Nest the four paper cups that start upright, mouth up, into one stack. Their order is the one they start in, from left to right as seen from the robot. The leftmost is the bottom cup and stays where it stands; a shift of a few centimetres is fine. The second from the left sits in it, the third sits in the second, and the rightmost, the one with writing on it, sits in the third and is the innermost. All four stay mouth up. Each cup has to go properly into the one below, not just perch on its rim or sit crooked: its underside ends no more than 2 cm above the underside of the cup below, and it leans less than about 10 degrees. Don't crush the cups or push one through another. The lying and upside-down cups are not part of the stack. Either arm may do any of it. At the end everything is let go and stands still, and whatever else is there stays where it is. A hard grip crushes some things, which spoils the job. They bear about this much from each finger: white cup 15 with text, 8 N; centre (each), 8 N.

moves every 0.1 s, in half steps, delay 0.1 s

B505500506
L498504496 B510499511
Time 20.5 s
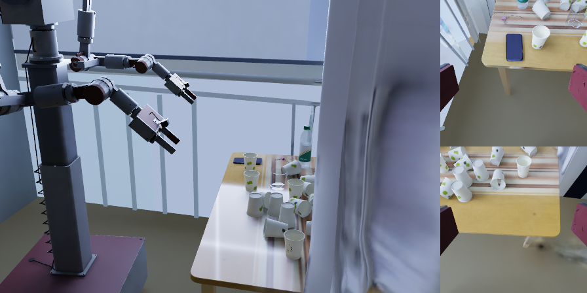C520 R462626600573568496494501400084e326587603 L465637806574567494491500400084e328589824 E500550

L498504496 B515499515
B518499518
B519499520
L498504498 B519499520
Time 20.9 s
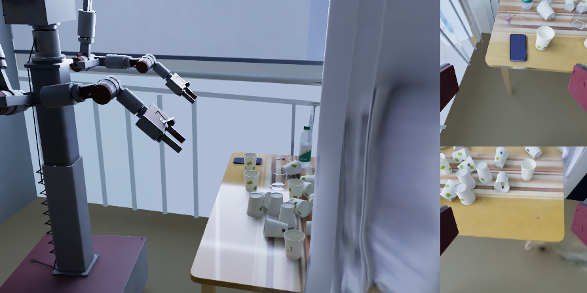C520 R469626604573568498497501400084e332587603 L466637810574567496494500400084e328589824 E500550

B519498520
B519498520
B520498521
B520498521
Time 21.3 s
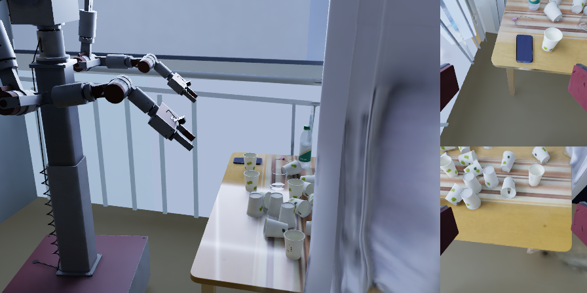C520 R477626608573568501501501400084e340587603 L467637814574567498497501400084e329589823 E500550

B520499521
B519499521
B519499520
B519499520
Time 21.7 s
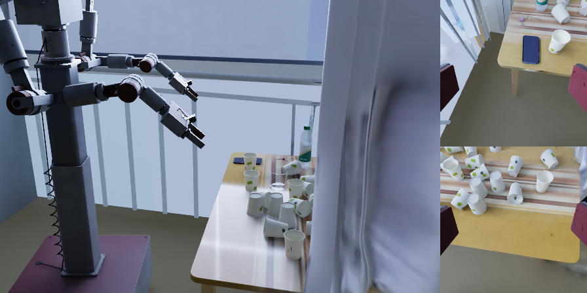C520 R487626614573568504505501400084e350587603 L468637820574567501501501400084e330589823 E500550

B519499520
B519499520
B519500521
B519500521
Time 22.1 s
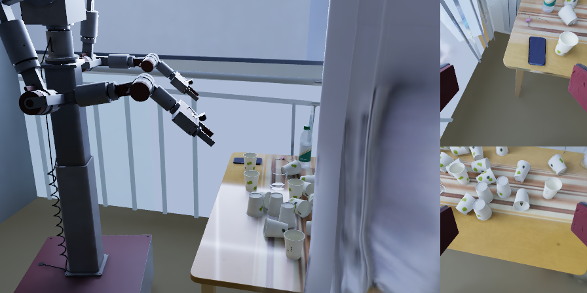C520 R495626620573568507508501400084e359587603 L469637824574567504505501400084e330589822 E500550

B520500521
B520500521
B520500520
B520500520
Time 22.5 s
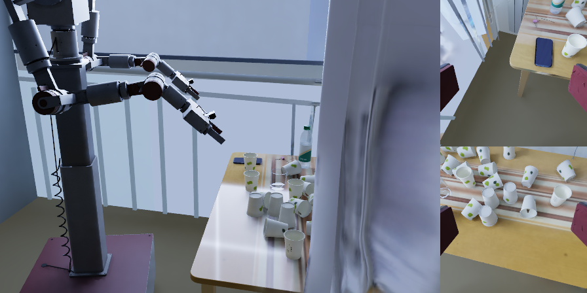C520 R503626626573568509512501401084e368587604 L469637829574567507509501400084e331589822 E500550

B519500521
B519500520
B519500521
B519500521
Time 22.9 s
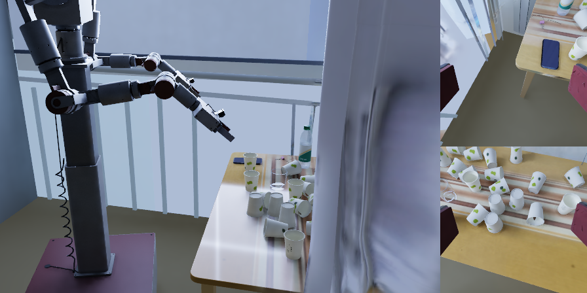C520 R511626632572568512516501401084e377587606 L470637834573567510512501401084e332589822 E500550

B520500521
B520500521
B520500521
B520500520
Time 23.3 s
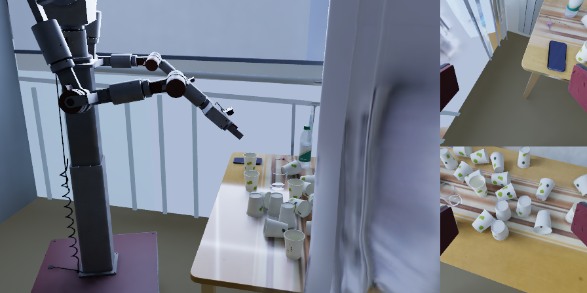C520 R518626638572568514519501402084e384587607 L470637839573567512516501401084e332589822 E500550

B519500520
B519500520
B519500520
B519500521
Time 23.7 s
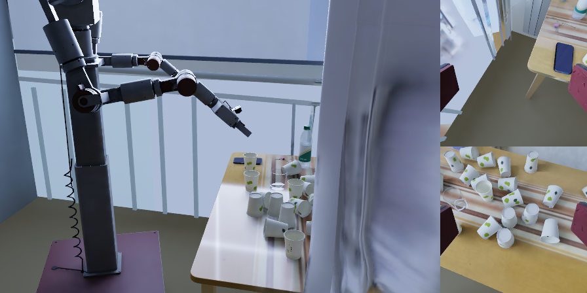C520 R525626645571568517523501403084e393587609 L470637844573567515519501402084e333589822 E500550

B520500521
B520500521
B520500521
B520500520
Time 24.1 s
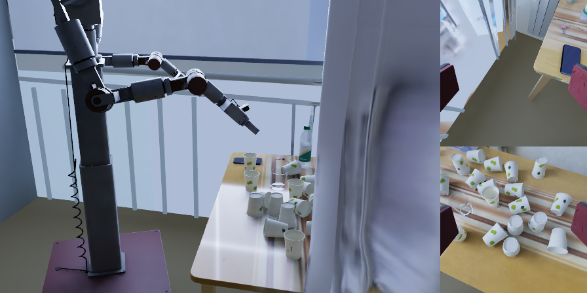C520 R532626652570568520526501404084e402587612 L470637849572567517523501403084e334589822 E500550

B519500520
B519500520
B519500520
B520500521
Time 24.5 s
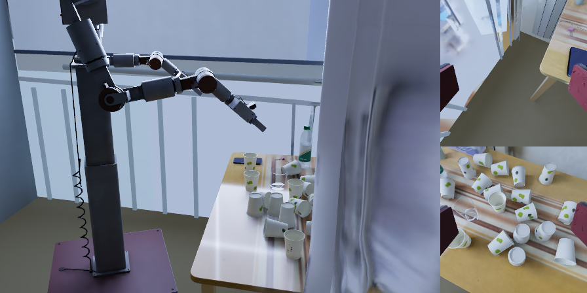C520 R539626660570568522530501405084e410587614 L470637854571567520526501404084e335589822 E500550

B520500521
B520500521
B520500521
B520500521
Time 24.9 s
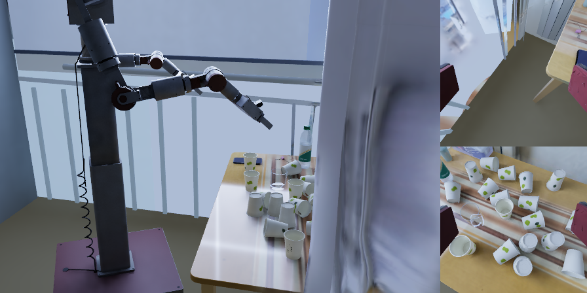C520 R547626668569568525534501406084e420587618 L469637860570567523531501405084e336589822 E500550

B519500520
B519500520
B519500520
B520500520
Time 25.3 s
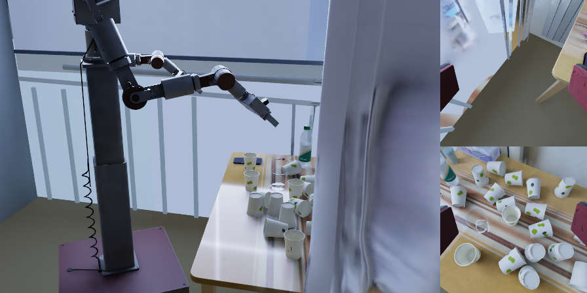C520 R553626676568568528537501407084e428587621 L468637865569567525534501406084e336589822 E500550

B520500521
B520500521
B520500521
B520500521
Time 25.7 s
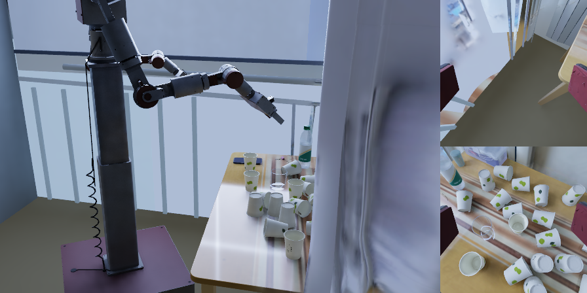C520 R559626685567568530541501409084e436587625 L467637870568567528537501407084e337589823 E500550

B519499520
B519499520
B519499520
B520500520
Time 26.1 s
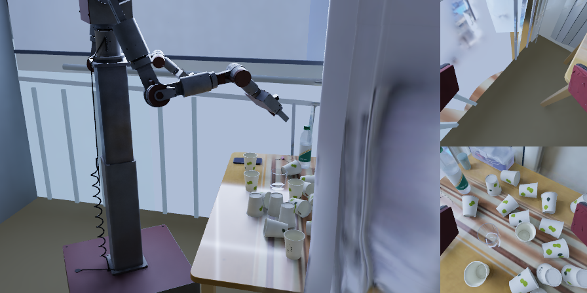C520 R564626693566568533544501410084e444587629 L466637875567567531541501409084e338589823 E500550

B520500521
B520500521
B520500521
B520500521
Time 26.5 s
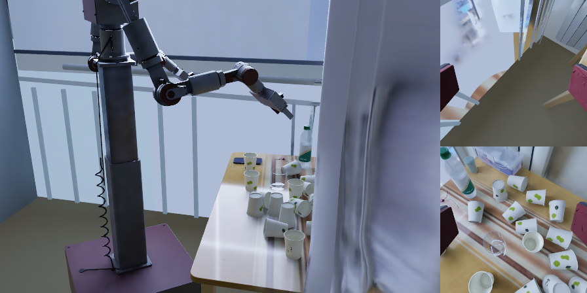C520 R570626702564568535547501412084e452587633 L465637880566567533544501410084e339589823 E500550

B520500520
B520500520
B519499520
B519499521
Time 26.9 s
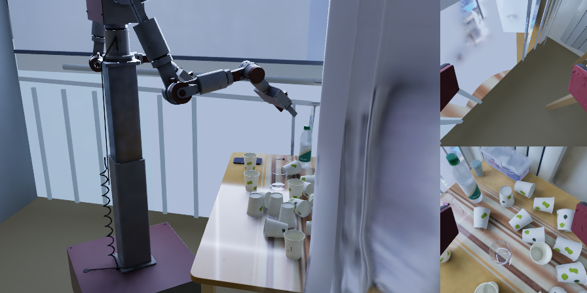C520 R574626710563568537550501413084e459587637 L464637884565567535547501412084e339589823 E500550

B519499521
B520500521
B520500521
B520500520
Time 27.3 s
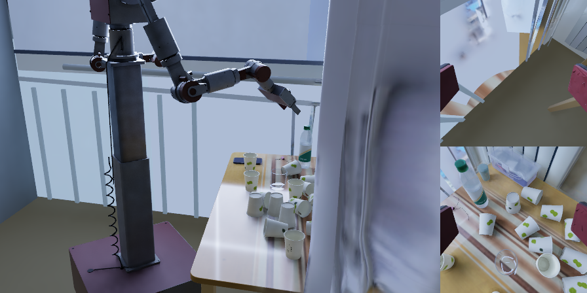C520 R580626720561568540554501416084e467587642 L462637889564567538551501414084e340589823 E500550

B520500520
B520499520
B520499520
B520499521
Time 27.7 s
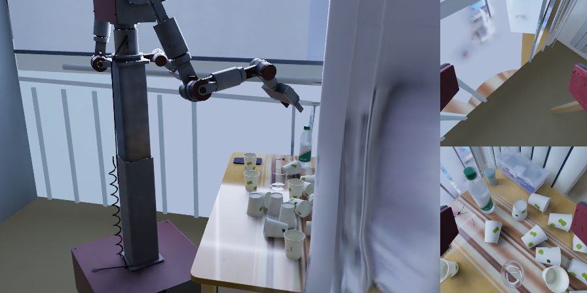C520 R583626728560568542556501417084e473587647 L460637894562567540553501416084e341589824 E500550

B520500521
B519500521
B519500521
B519499520
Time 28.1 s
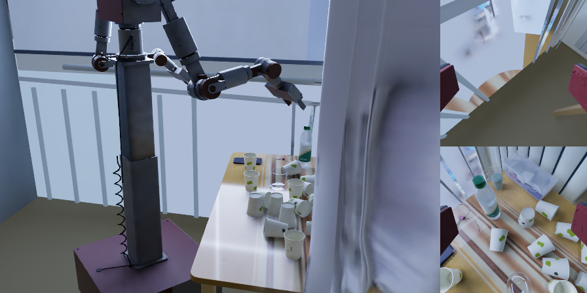C520 R588626739558568544560501420084e481587653 L458637899561567542557501418084e341589824 E500550

B520499520
B515499515
B510500510
B506500505
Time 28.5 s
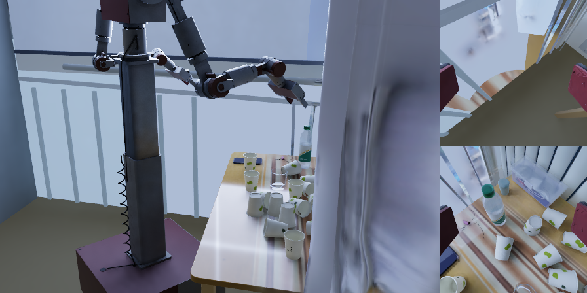C520 R591626746557568546562501422084e487587657 L456637902559567544559501420084e342589824 E500550

hold
hold
hold
hold
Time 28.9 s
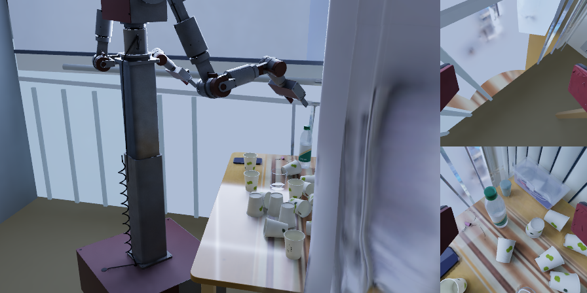C520 R591626748557568546563501422084e486587658 L456637903559567545560501420084e342589824 E500550

R475546486496498505500e480504490
R409656444488492513500e430512463
R327760390478486523500e379514434
R376672422486492519500e420506457
R353664402486496519500e415498453
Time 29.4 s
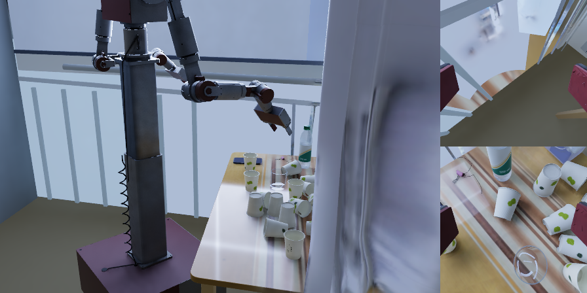C520 R567664732544580541568500427084e470589649 L456637903559567544560501420084e342589824 E500550

R295706360479492522500e385492440
R363626407485496516500e429492461
R430556453494500508500e464494481
R462530474e480496490
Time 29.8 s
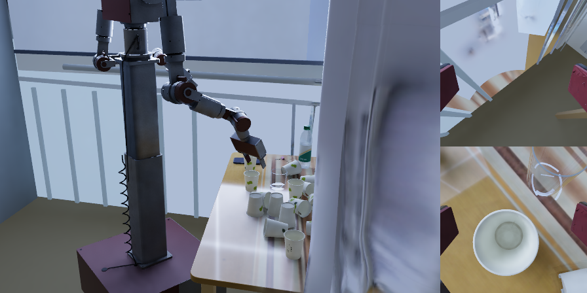C520 R540690714535587535571500429084e456588642 L457637903559567544560501420084e342589825 E500550

R486510489
hold
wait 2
R500504510498498499500
R502508521
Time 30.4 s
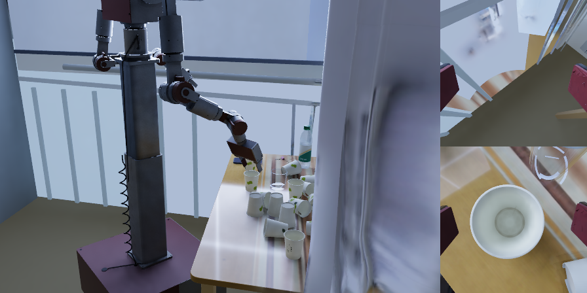C520 R537693712534588533571499430084e455588641 L456637903559567545560501420084e342589825 E500550

R502518514
R500526503
R502526501
R502526501
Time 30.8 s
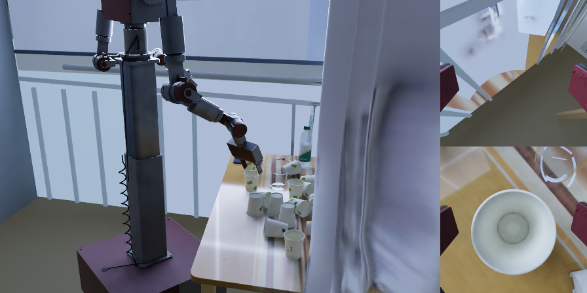C520 R537698714534588533571499430084e457588644 L456637903559567545560501420084e342589825 E500550

R500518500
R500506500501500498478
R500500500501500498478
R500500500500500500492
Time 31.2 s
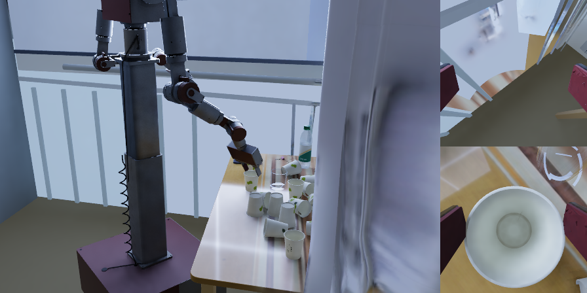C520 R537700715535587534571499430065e458588644 L456637903559567545560501420084e342589825 E500550

hold
hold
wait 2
R500478500
R500456500
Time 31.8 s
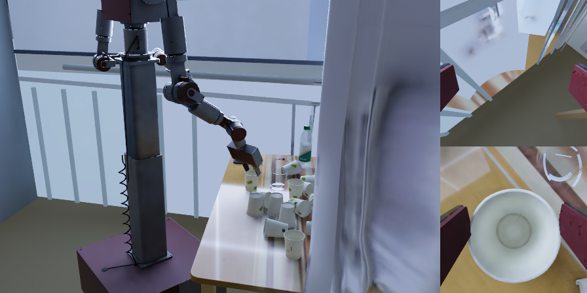C520 R537698715534587534571499430063e457588644 L456637903559567545560501420084e342589825 E500550

R498428499
R497402500
R497404518
R499410534
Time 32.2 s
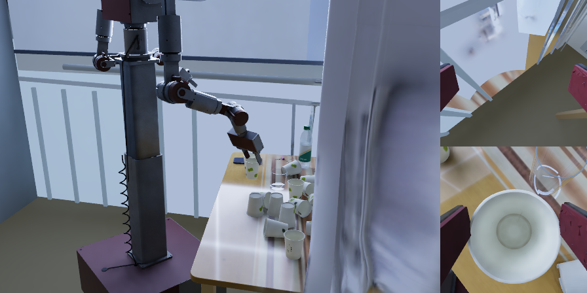C520 R537679716534588534571499430063e451587642 L456637903559567545560501420084e342589825 E500550

R500450523
R499490504
hold
hold
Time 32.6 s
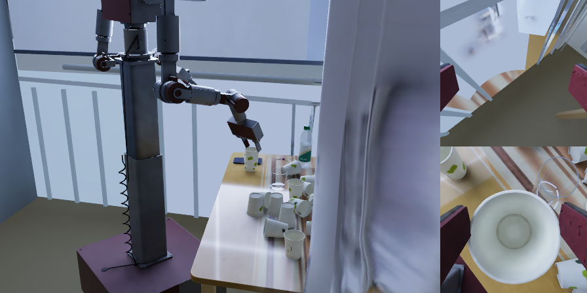C520 R537672720534587534572499430063e450587645 L456637903559567545560501420084e342589825 E500550

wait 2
R498506529502498501500e515504514
R497516600504490505500e544514551
R502520674505482506500e581518593
R507512712504478501500e602510618
R514498702501476496500e604498622
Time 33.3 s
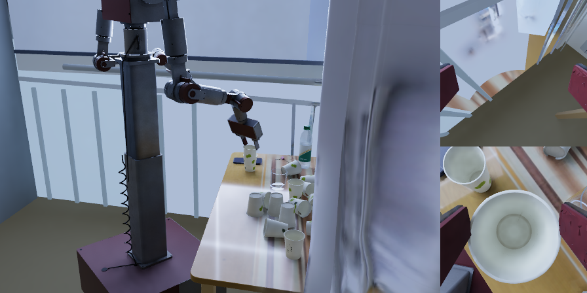C520 R536677744528588539577503436063e460589656 L457637903559567544560501420084e342589825 E500550

R519488662496478495500e591486605
R520486597496486495500e561486568
R510492537500494497500e521494526
R502500507
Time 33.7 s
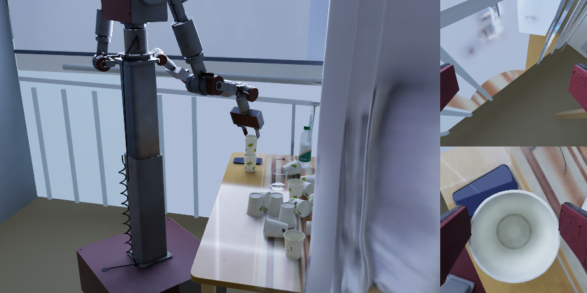C520 R539675774525588541585500448063e477587676 L456637904559567545560501420084e342589824 E500550

hold
hold
hold
R500512500
R500524500
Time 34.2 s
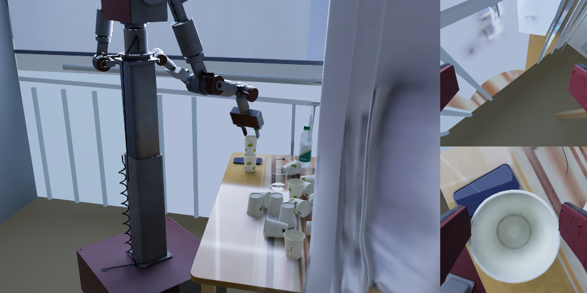C520 R539677773525588541585500448063e477587676 L456637904559567545560501420084e342589824 E500550

R500526500
R502526501
R502526501
R500526500500498497500
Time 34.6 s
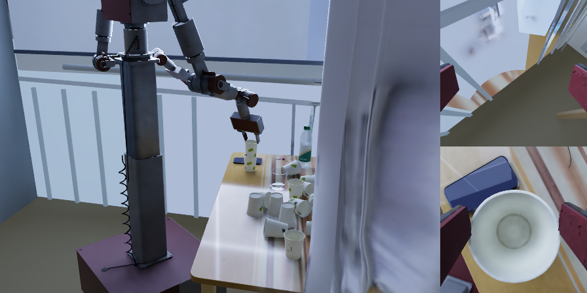C520 R540682773525588541585500447063e478587677 L456637903559567545560501420084e342589824 E500550

R500522500
R500522500
R499526502
R499526502
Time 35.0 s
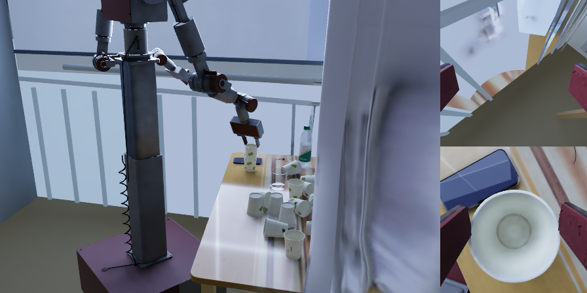C520 R539688773526588541585499448063e480586679 L456637903559567545560501420084e342589824 E500550

R502526501
R502526501
R502526501
R499522502
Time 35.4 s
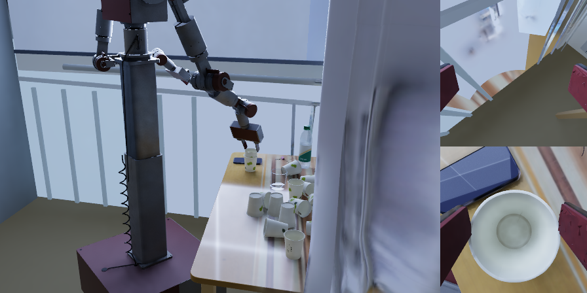C520 R539694773526588541585499448063e482585682 L456637903559567545560501420084e342589824 E500550

R502508501500502500521
R502500501500500500521
R499500502500500500506
hold
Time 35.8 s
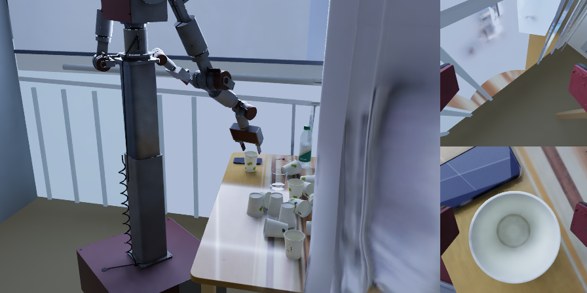C520 R539695773526588541585499448083e483585683 L456637903559567545560501420084e342589824 E500550

hold
hold
R500476500
R500452500
R504424491
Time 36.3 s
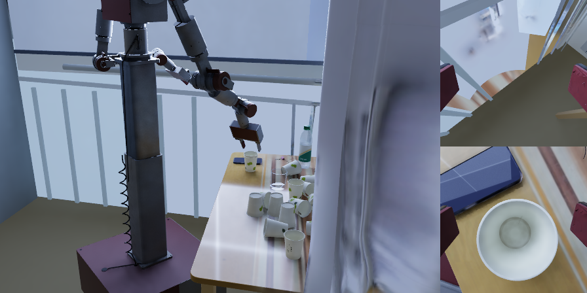C520 R539691774526587541585499448083e481585681 L456637903559567545560501420084e342589824 E500550

R506404482
R502448487
R499492494
hold
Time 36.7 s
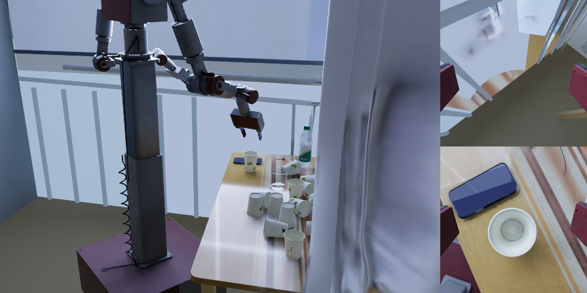C520 R540677772526587541585499448083e477587675 L456637903559567545560501420084e342589824 E500550

hold
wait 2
R527518458500508503500e508502479
R593558345500528507500e527506428
R660580220497550508500e542504374
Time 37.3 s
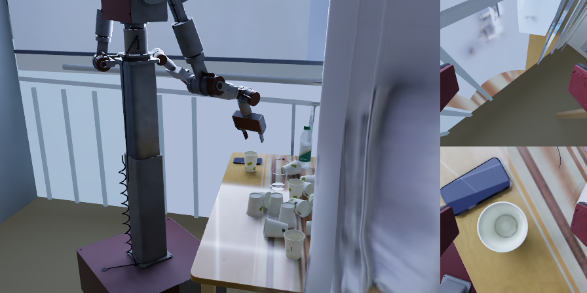C520 R549683758527588539580502440083e479588668 L455637904559567545560501420084e342589824 E500550

R607546308498534503500e527502415
R614524285500536497500e525494406
R650512211501548496500e534484378
R596502312498530496500e524488425
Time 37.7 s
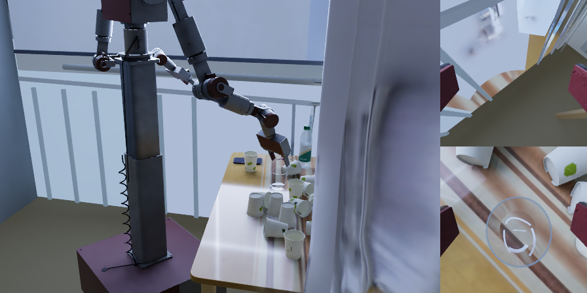C520 R580691702538588527556501417083e485587649 L456637904559567545560501420084e342589825 E500550

R545494406499516494500e509492462
R525496449500508497500e506496479
R510498483
hold
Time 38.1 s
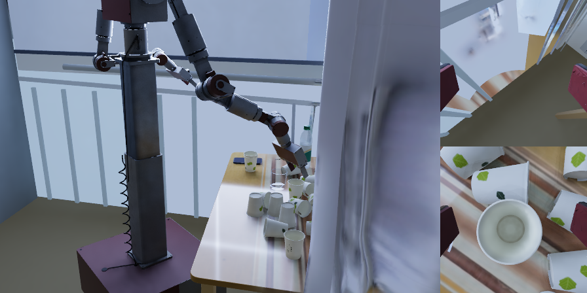C520 R586690689542588524550499413083e488586639 L457637903559567544560501420084e342589825 E500550

hold
hold
R499512502
R496524502
R496526505
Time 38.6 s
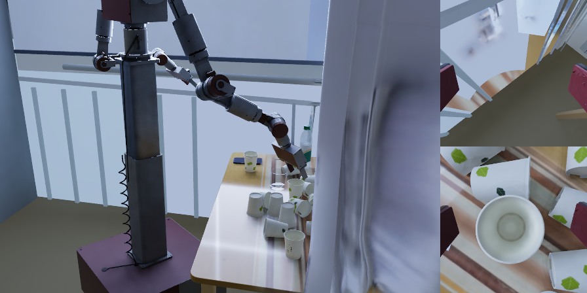C520 R585693689542588524550499413083e489586640 L457637903559567544560501420084e342589825 E500550

R495526506
R499516504
R500516503
R502524501
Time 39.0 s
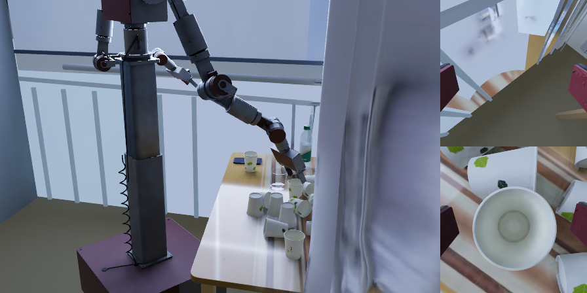C520 R584697690542588524550500413083e490586642 L457637903559567544560501420084e342589825 E500550

R502526501
R502516501
R500504503500500500479
R502500501500500500479
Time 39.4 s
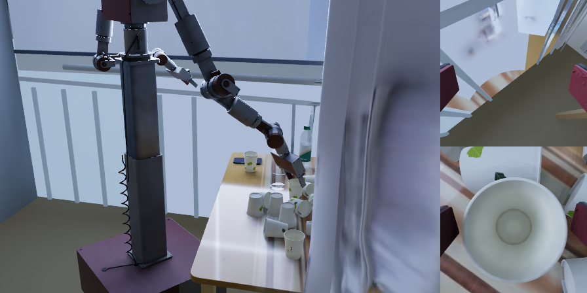C520 R584701690541588524550500413076e492585645 L457637903559567544560501420084e342589825 E500550

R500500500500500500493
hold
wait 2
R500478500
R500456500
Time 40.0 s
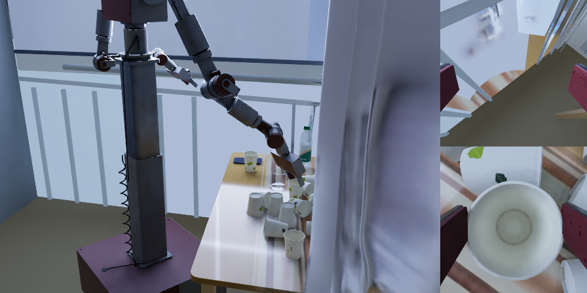C520 R584700691541588524550500413063e492585644 L457637903559567544560501420084e342589825 E500550

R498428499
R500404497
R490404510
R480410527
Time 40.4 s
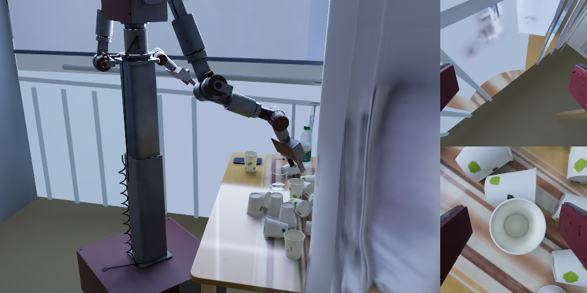C520 R584680692542588524550500413063e485586638 L456637903559567545560501420084e342589825 E500550

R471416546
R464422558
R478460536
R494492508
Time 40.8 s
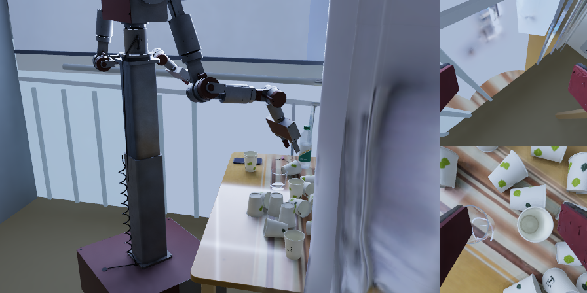C520 R578665702541588524550500414063e480587638 L456637903559567545560501420084e342589825 E500550

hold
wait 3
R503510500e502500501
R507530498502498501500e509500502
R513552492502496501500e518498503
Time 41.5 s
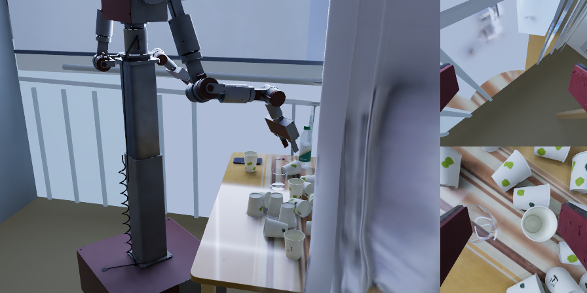C520 R578668702541588525551500414063e480587639 L456637903559567545560501420084e342589825 E500550

R518568486503496500500e524498505
R521576478e528498506
R521576468e530496507
R519568462498504499500e527496508
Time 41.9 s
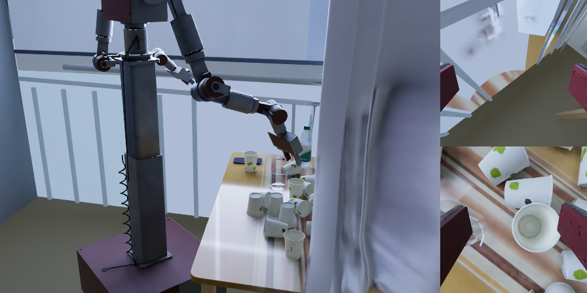C520 R582684697540588526553501415063e485586640 L456637903559567545560501420084e342589825 E500550

R515552464e521496506
R510530477e515498504
R503510492e506500502
hold
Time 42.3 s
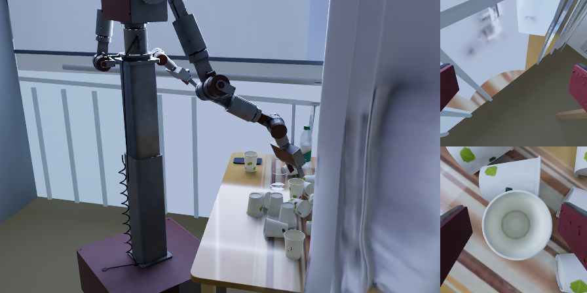C520 R584692692541588525552500414063e488586641 L456637903559567545560501420084e342589825 E500550

hold
hold
hold
R501512498498500499521
R502524497498500499521
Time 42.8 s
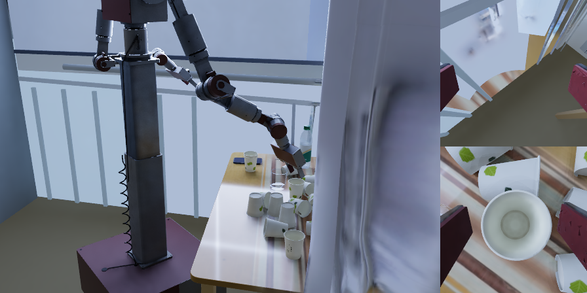C520 R584692691541588525551500414070e488586641 L456637903559567545560501420084e342589825 E500550

R503526500500500500505
R503518500
R502518501
R500524500
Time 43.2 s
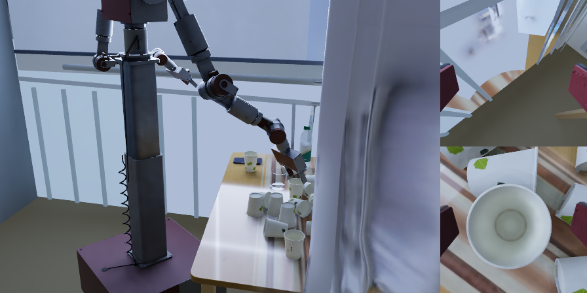C520 R585698690542588524551499414083e491585643 L456637903559567545560501420084e342589825 E500550

R499526502
R500518503
R500508503500500500478
R502502501500500500478
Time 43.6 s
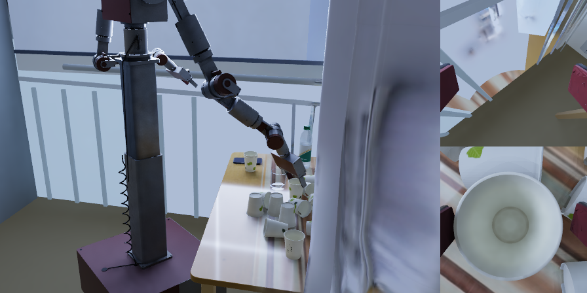C520 R585701690542588524551499414076e493585645 L456637903559567545560501420084e342589825 E500550

R502500501500500500493
hold
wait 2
R500478500
R500456500
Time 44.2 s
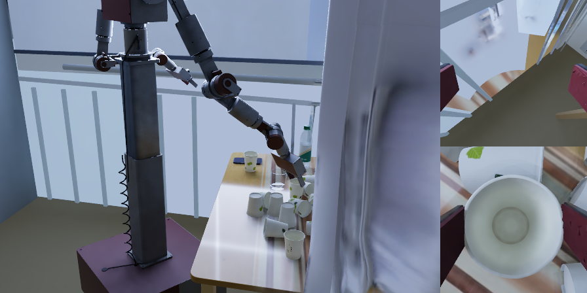C520 R585700691542588524551499414063e493585645 L456637903559567545560501420084e342589825 E500550

R498428499
R497402498
R487404510
R481410528
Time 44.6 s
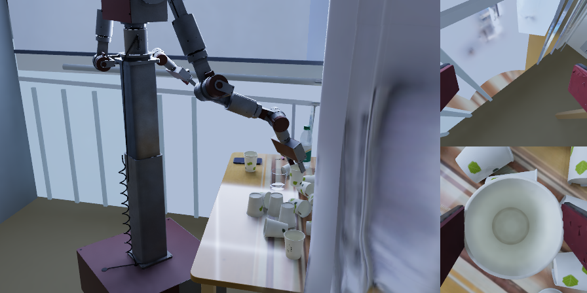C520 R584680693542588524551499414063e485586638 L456637903559567545560501420084e342589825 E500550

R472416544
R466422559
R476460535
R494492508
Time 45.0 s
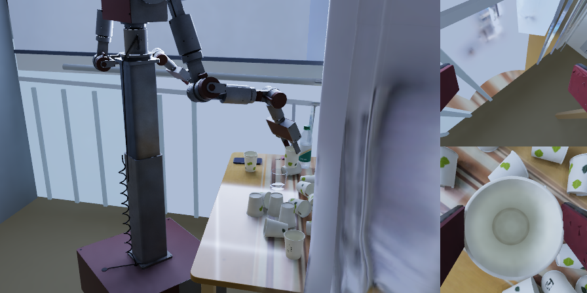C520 R579666702542588525552500414063e480587638 L456637903559567545560501420084e342589825 E500550

hold
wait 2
R478516539500496503500e499504522
R423548640501484506500e487514578
R362562749501468506500e474516635
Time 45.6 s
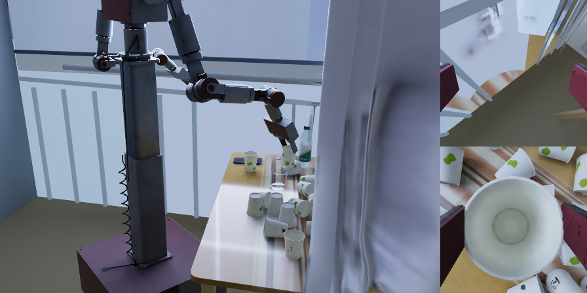C520 R571671714539589526556500417063e478588646 L457637903559567544560501420084e342589825 E500550

R329540804502458501500e468506663
R400510682503474500500e483500597
R417490648502476497500e486494579
R415490639499476494500e485492576
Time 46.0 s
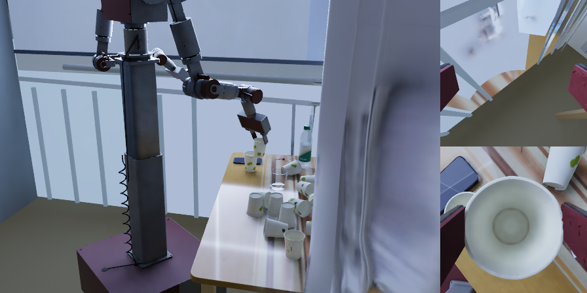C520 R545677759531589534574500433063e474589669 L456637903559567545560501420084e342589824 E500550

R453492577502488497500e490494540
R496498512
hold
hold
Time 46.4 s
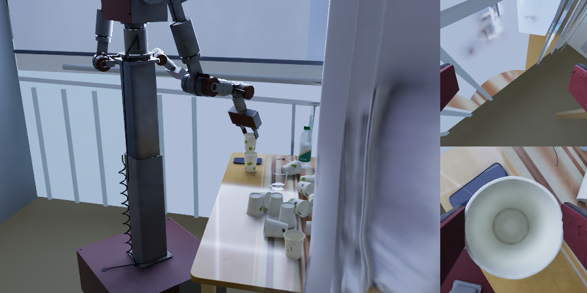C520 R538674771530588538578500437063e472588676 L456637903559567545560501420084e342589824 E500550

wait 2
R500512500
R500524500
R500528500
R500526500
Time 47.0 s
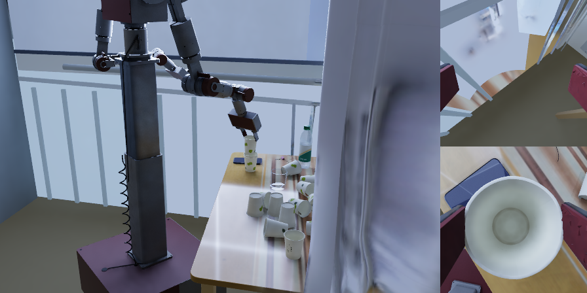C520 R538679770531588537577500437063e473588676 L456637903559567545560501420084e342589824 E500550

R502526501
R502526501
R500520500
R500522500
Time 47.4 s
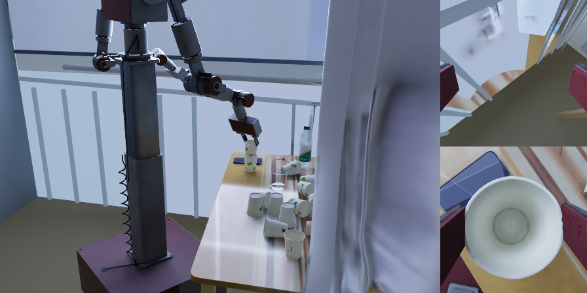C520 R539685770531588537577500437063e475587677 L456637903559567545560501420084e342589824 E500550

R502526501
R502526501
R500526500
R500526500
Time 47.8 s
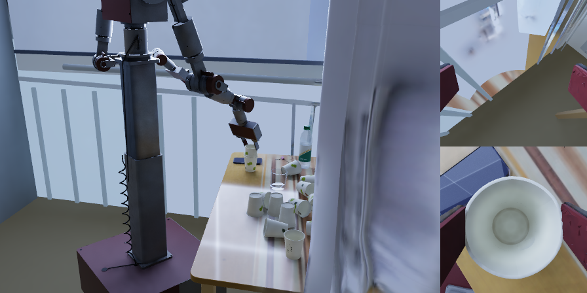C520 R539691769531588537577500437063e477587679 L456637903559567545560501420084e342589824 E500550

R502526501
R502522501
R500510500499500502521
R499502502499500502521
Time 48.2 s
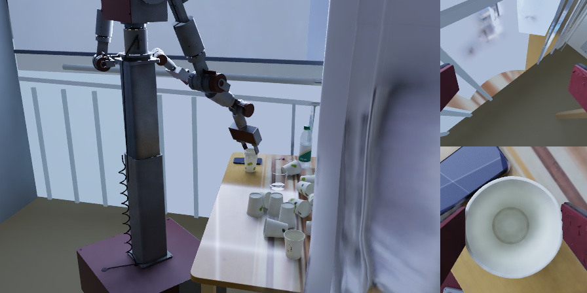C520 R539695770531588537577500437078e479586681 L456637903559567545560501420084e342589824 E500550

R500498503500500500506
hold
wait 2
R500476500
R500452500
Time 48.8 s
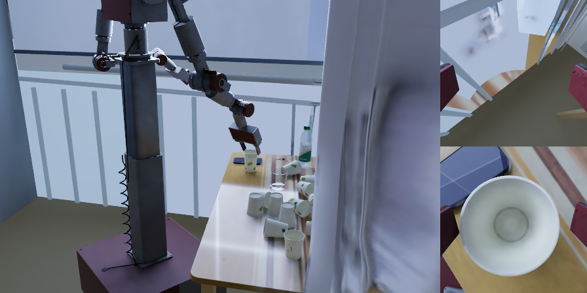C520 R539693770530588537578500437083e478586681 L456637903559567545560501420084e342589824 E500550

R502424491
R502404481
R501446486
R499490494
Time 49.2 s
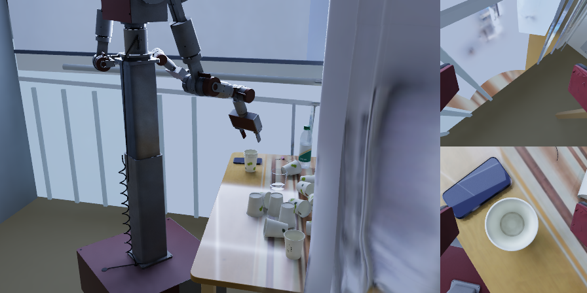C520 R539676769530588538578500437083e473588675 L456637903559567545560501420084e342589824 E500550

hold
hold
hold
R506504492500504500500e498500499
R523510470500512503500e499500494
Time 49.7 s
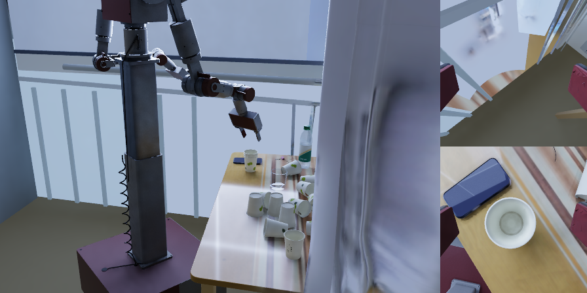C520 R539677768530588537577500436083e473588674 L456637903559567545560501420084e342589825 E500550

R544520438499522504500e502502487
R564528405498534506500e504502481
R576534375498544506500e505502476
R585540344497552508500e504502471
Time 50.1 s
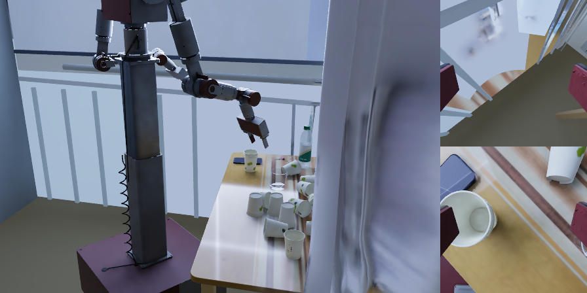C520 R553682749535589528558503419083e473588670 L456637903559567545560501420084e342589824 E500550

R585544314497558508500e507502468
R581544288496562505500e507502460
R571542266495566506500e508500456
R558534249496570505500e511500456
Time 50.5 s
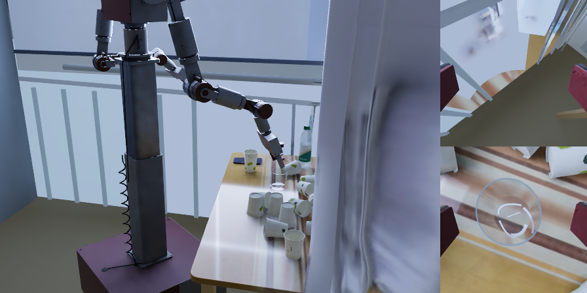C520 R569691711538592511521503402083e475588663 L456637903559567545560501420084e342589824 E500550

R542528237494570501500e509498452
R523520232493570500500e510498447
R505510236494570498500e510496447
R491502246495566496500e510494450
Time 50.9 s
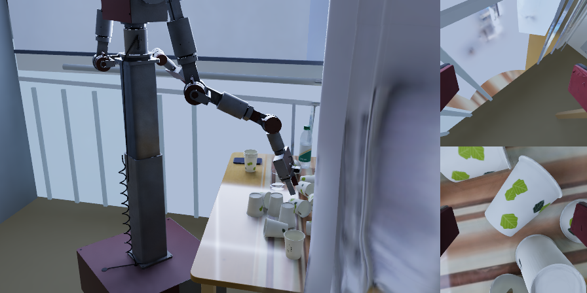C520 R577696647536592484460499408083e477588652 L456637903559567545560501420084e342589824 E500550

R476496262495560496500e509494452
R466490285495556494500e508492453
R463484310495550494500e505492456
R461484338495542494500e508492463
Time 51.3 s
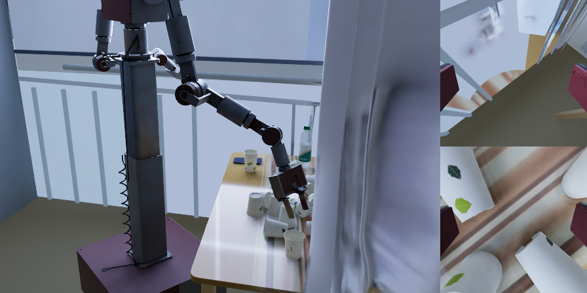C520 R571694599529590466425499434083e479586642 L456637903559567545560501420084e342589825 E500550

R465484374495534494500e506494469
R473488410497524498500e504494478
R486492449498514499500e505496486
R495496484e499500494
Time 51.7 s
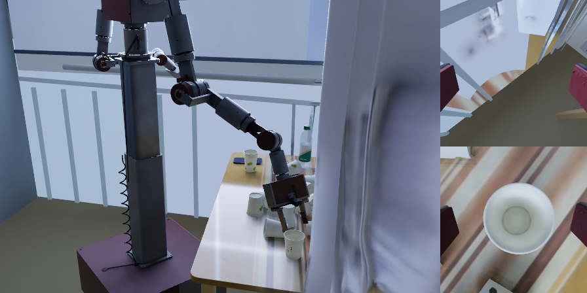C520 R565692578524588459413500450083e480585637 L456637903559567545560501420084e342589825 E500550

hold
hold
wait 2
R500512500
R502524501
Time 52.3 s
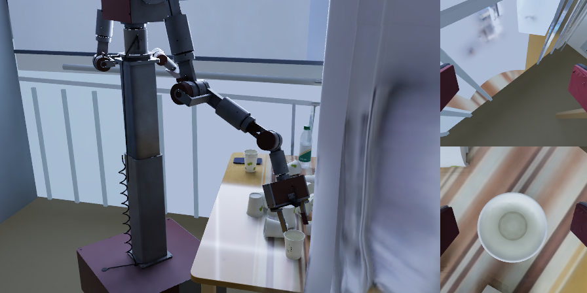C520 R564693578523588458413500450083e480585636 L456637903559567545560501420084e342589825 E500550

R500526503
R503518502
R502520501
R501526498
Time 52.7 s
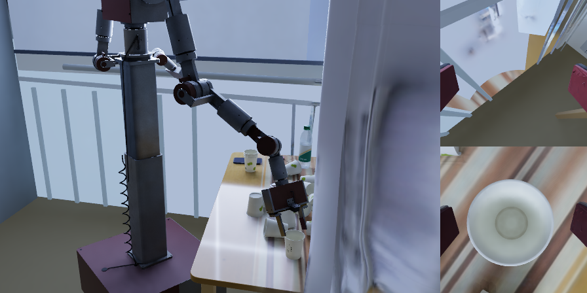C520 R564698578523588458413499450083e484584635 L456637903559567544560501420084e342589825 E500550

R501526498
R503518500
R502506501500500500478
R502500501500500500478
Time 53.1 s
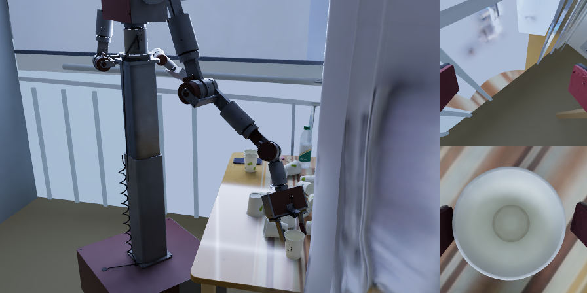C520 R564702578523588458413499450069e487583634 L456637903559567544560501420084e342589825 E500550

R502500501501500498493
hold
hold
hold
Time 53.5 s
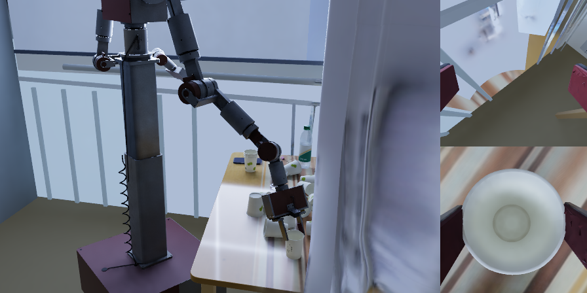C520 R565702579524588459413500450063e486583634 L456637903559567544560501420084e342589825 E500550

R500478500
R500456500
R497428500
R496404502
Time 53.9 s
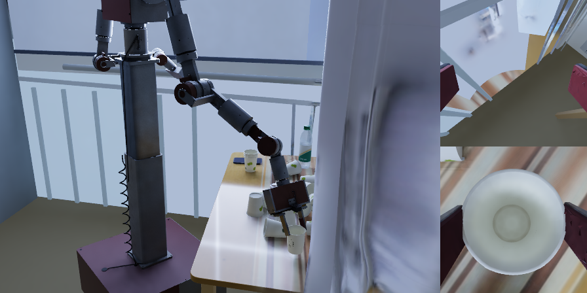C520 R566694578524588458413501450063e482585636 L456637903559567545560501420084e342589825 E500550

R493404520
R491410538
R488420556
R487424570
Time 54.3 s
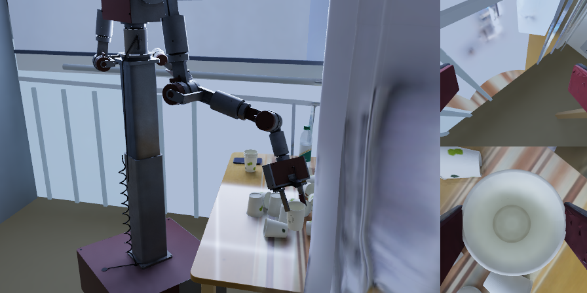C520 R565673583524588458413501451063e471587640 L456637903559567545560501420084e342589825 E500550

R492460544
R499494512
hold
hold
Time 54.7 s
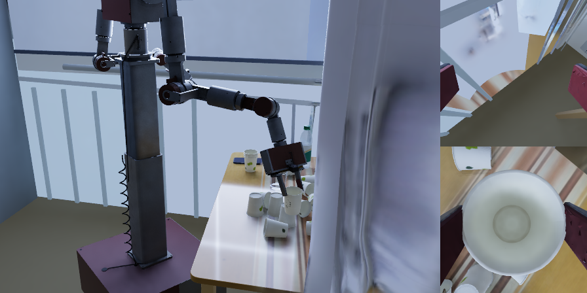C520 R564666591524588459413501450063e467588646 L456637903559567545560501420084e342589825 E500550

R503504512500496500500e500500503
R516514549502488501500e502502511
R530524597505476504500e503502520
R540530644506462505500e504504528
R543534687508452506500e502504534
R538534723508444506500e505504541
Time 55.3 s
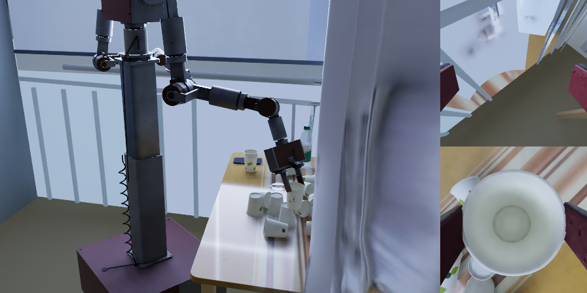C520 R570671615530590467427499432063e467588650 L456637903559567544560501420084e342589825 E500550

R529530749508438503500e501502546
R512522768509432502500e501502548
R494514780507428500500e501500548
R474504780506428499500e504500548
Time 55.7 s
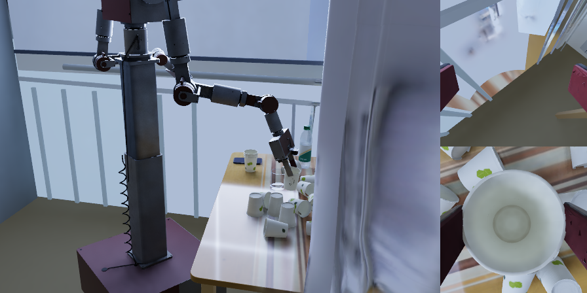C520 R573678678538592493475503403063e467588661 L456637903559567544560501420084e342589825 E500550

R453496770505428496500e504500545
R437490755504428495500e503498542
R423486730500430493500e503498540
R418482701502436491500e502498534
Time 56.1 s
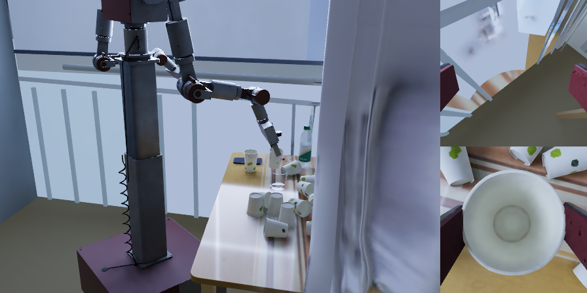C520 R562677727539591513523504403063e468588669 L456637903559567544560501420084e342589825 E500550

R416482672502444491500e503498530
R423486640500452490500e502498527
R434488605499460492500e504498521
R450490573499472494500e504498515
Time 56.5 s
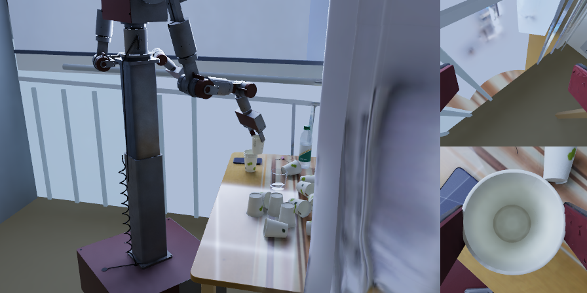C520 R543673764536588530563501423063e469588676 L456637903559567545560501420084e342589825 E500550

R472494541501484496500e501500508
R489498514e500500503
R498500503
hold
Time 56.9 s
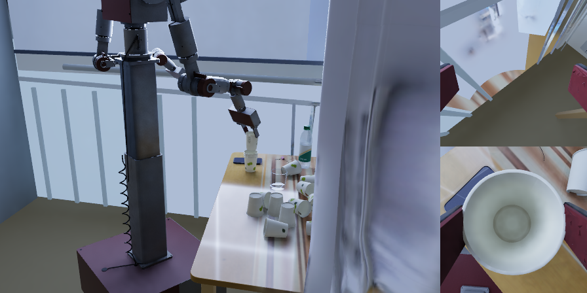C520 R539672769535588533568500427063e469587677 L456637903559567545560501420084e342589825 E500550

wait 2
R500512500
R500524500
R499528502
R499528502
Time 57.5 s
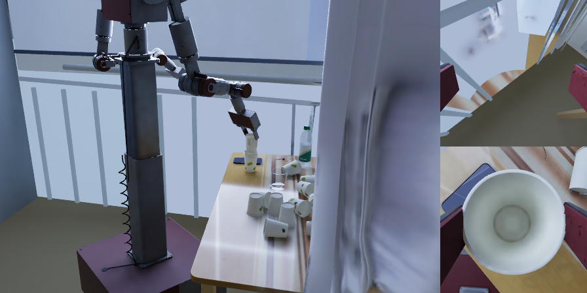C520 R539677769535588533569500427063e470587678 L456637903559567545560501420084e342589825 E500550

R500526500
R500526500
R499522502
R499522502
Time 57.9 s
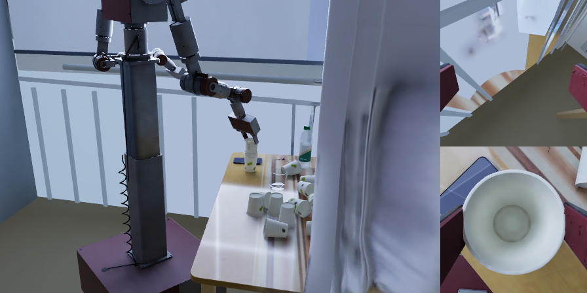C520 R539682769535588533569500427063e471587679 L456637903559567545560501420084e342589825 E500550

R499526502
R500528500
R500526500
R500526503
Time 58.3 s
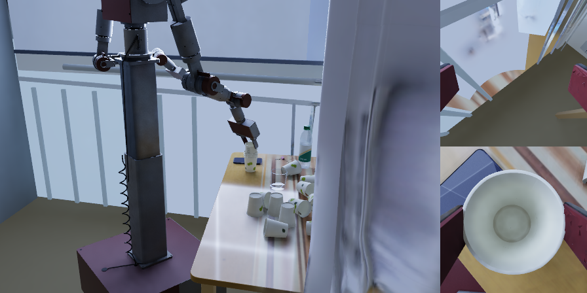C520 R539687769535588533569500427063e473587680 L456637903559567545560501420084e342589825 E500550

R499528502
R499522502
R502510501499500502520
R502500501499500502520
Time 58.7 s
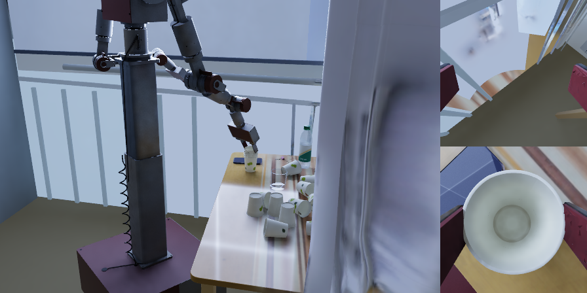C520 R539692770535588533569500427077e475586683 L456637903559567545560501420084e342589825 E500550

R500498500500500500506
hold
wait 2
R500476500
R500452500
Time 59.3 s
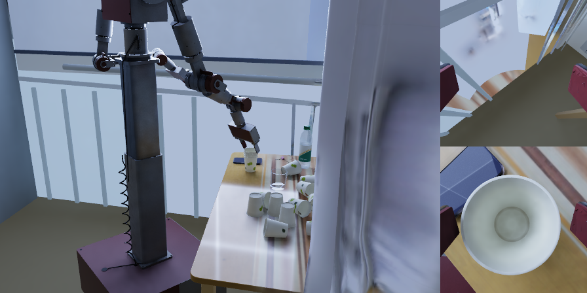C520 R539691770535588533569500427083e474586682 L456637903559567545560501420084e342589825 E500550

R495426494
R491404486
R481404468e465512446
R472408457e464510441
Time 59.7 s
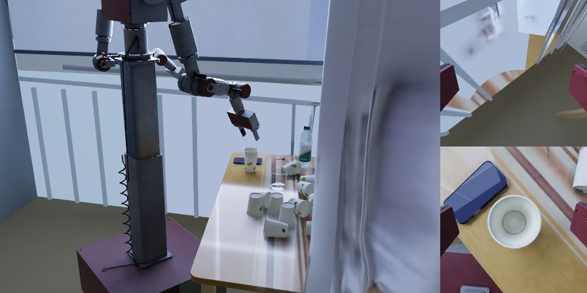C520 R537670768535588533569500427083e468588676 L456637903559567545560501420084e342589825 E500550

R482452471
R493492492
hold
hold
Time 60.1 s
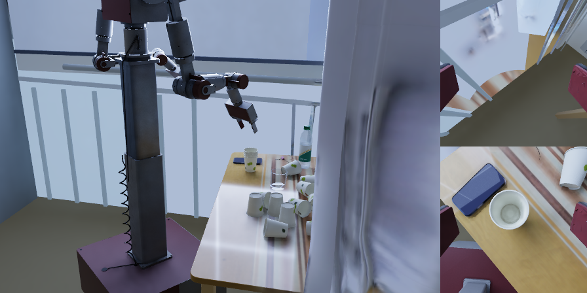C520 R535664764535588533568500427083e464589670 L456637903559567544560501420084e342589825 E500550

hold
hold
hold
hold
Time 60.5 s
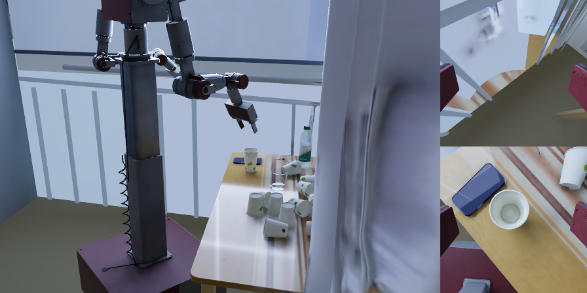C520 R535664764535588533568500427083e464589670 L456637903559567544560501420084e342589825 E500550

hold
hold
hold
hold
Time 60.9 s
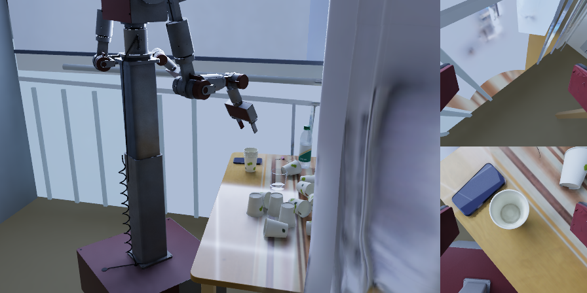C520 R535664764535588533568500427083e464589670 L456637903559567544560501420084e342589825 E500550

hold
hold
hold
hold
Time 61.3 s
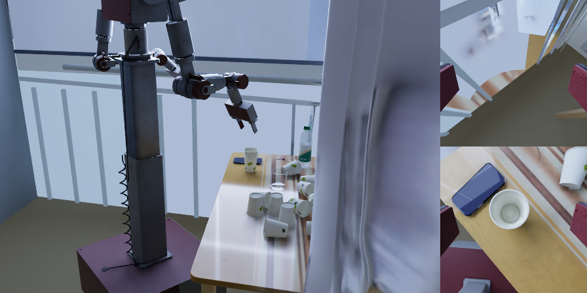C520 R534664764535588533568500427083e464589670 L456637903559567544560501420084e342589825 E500550

done
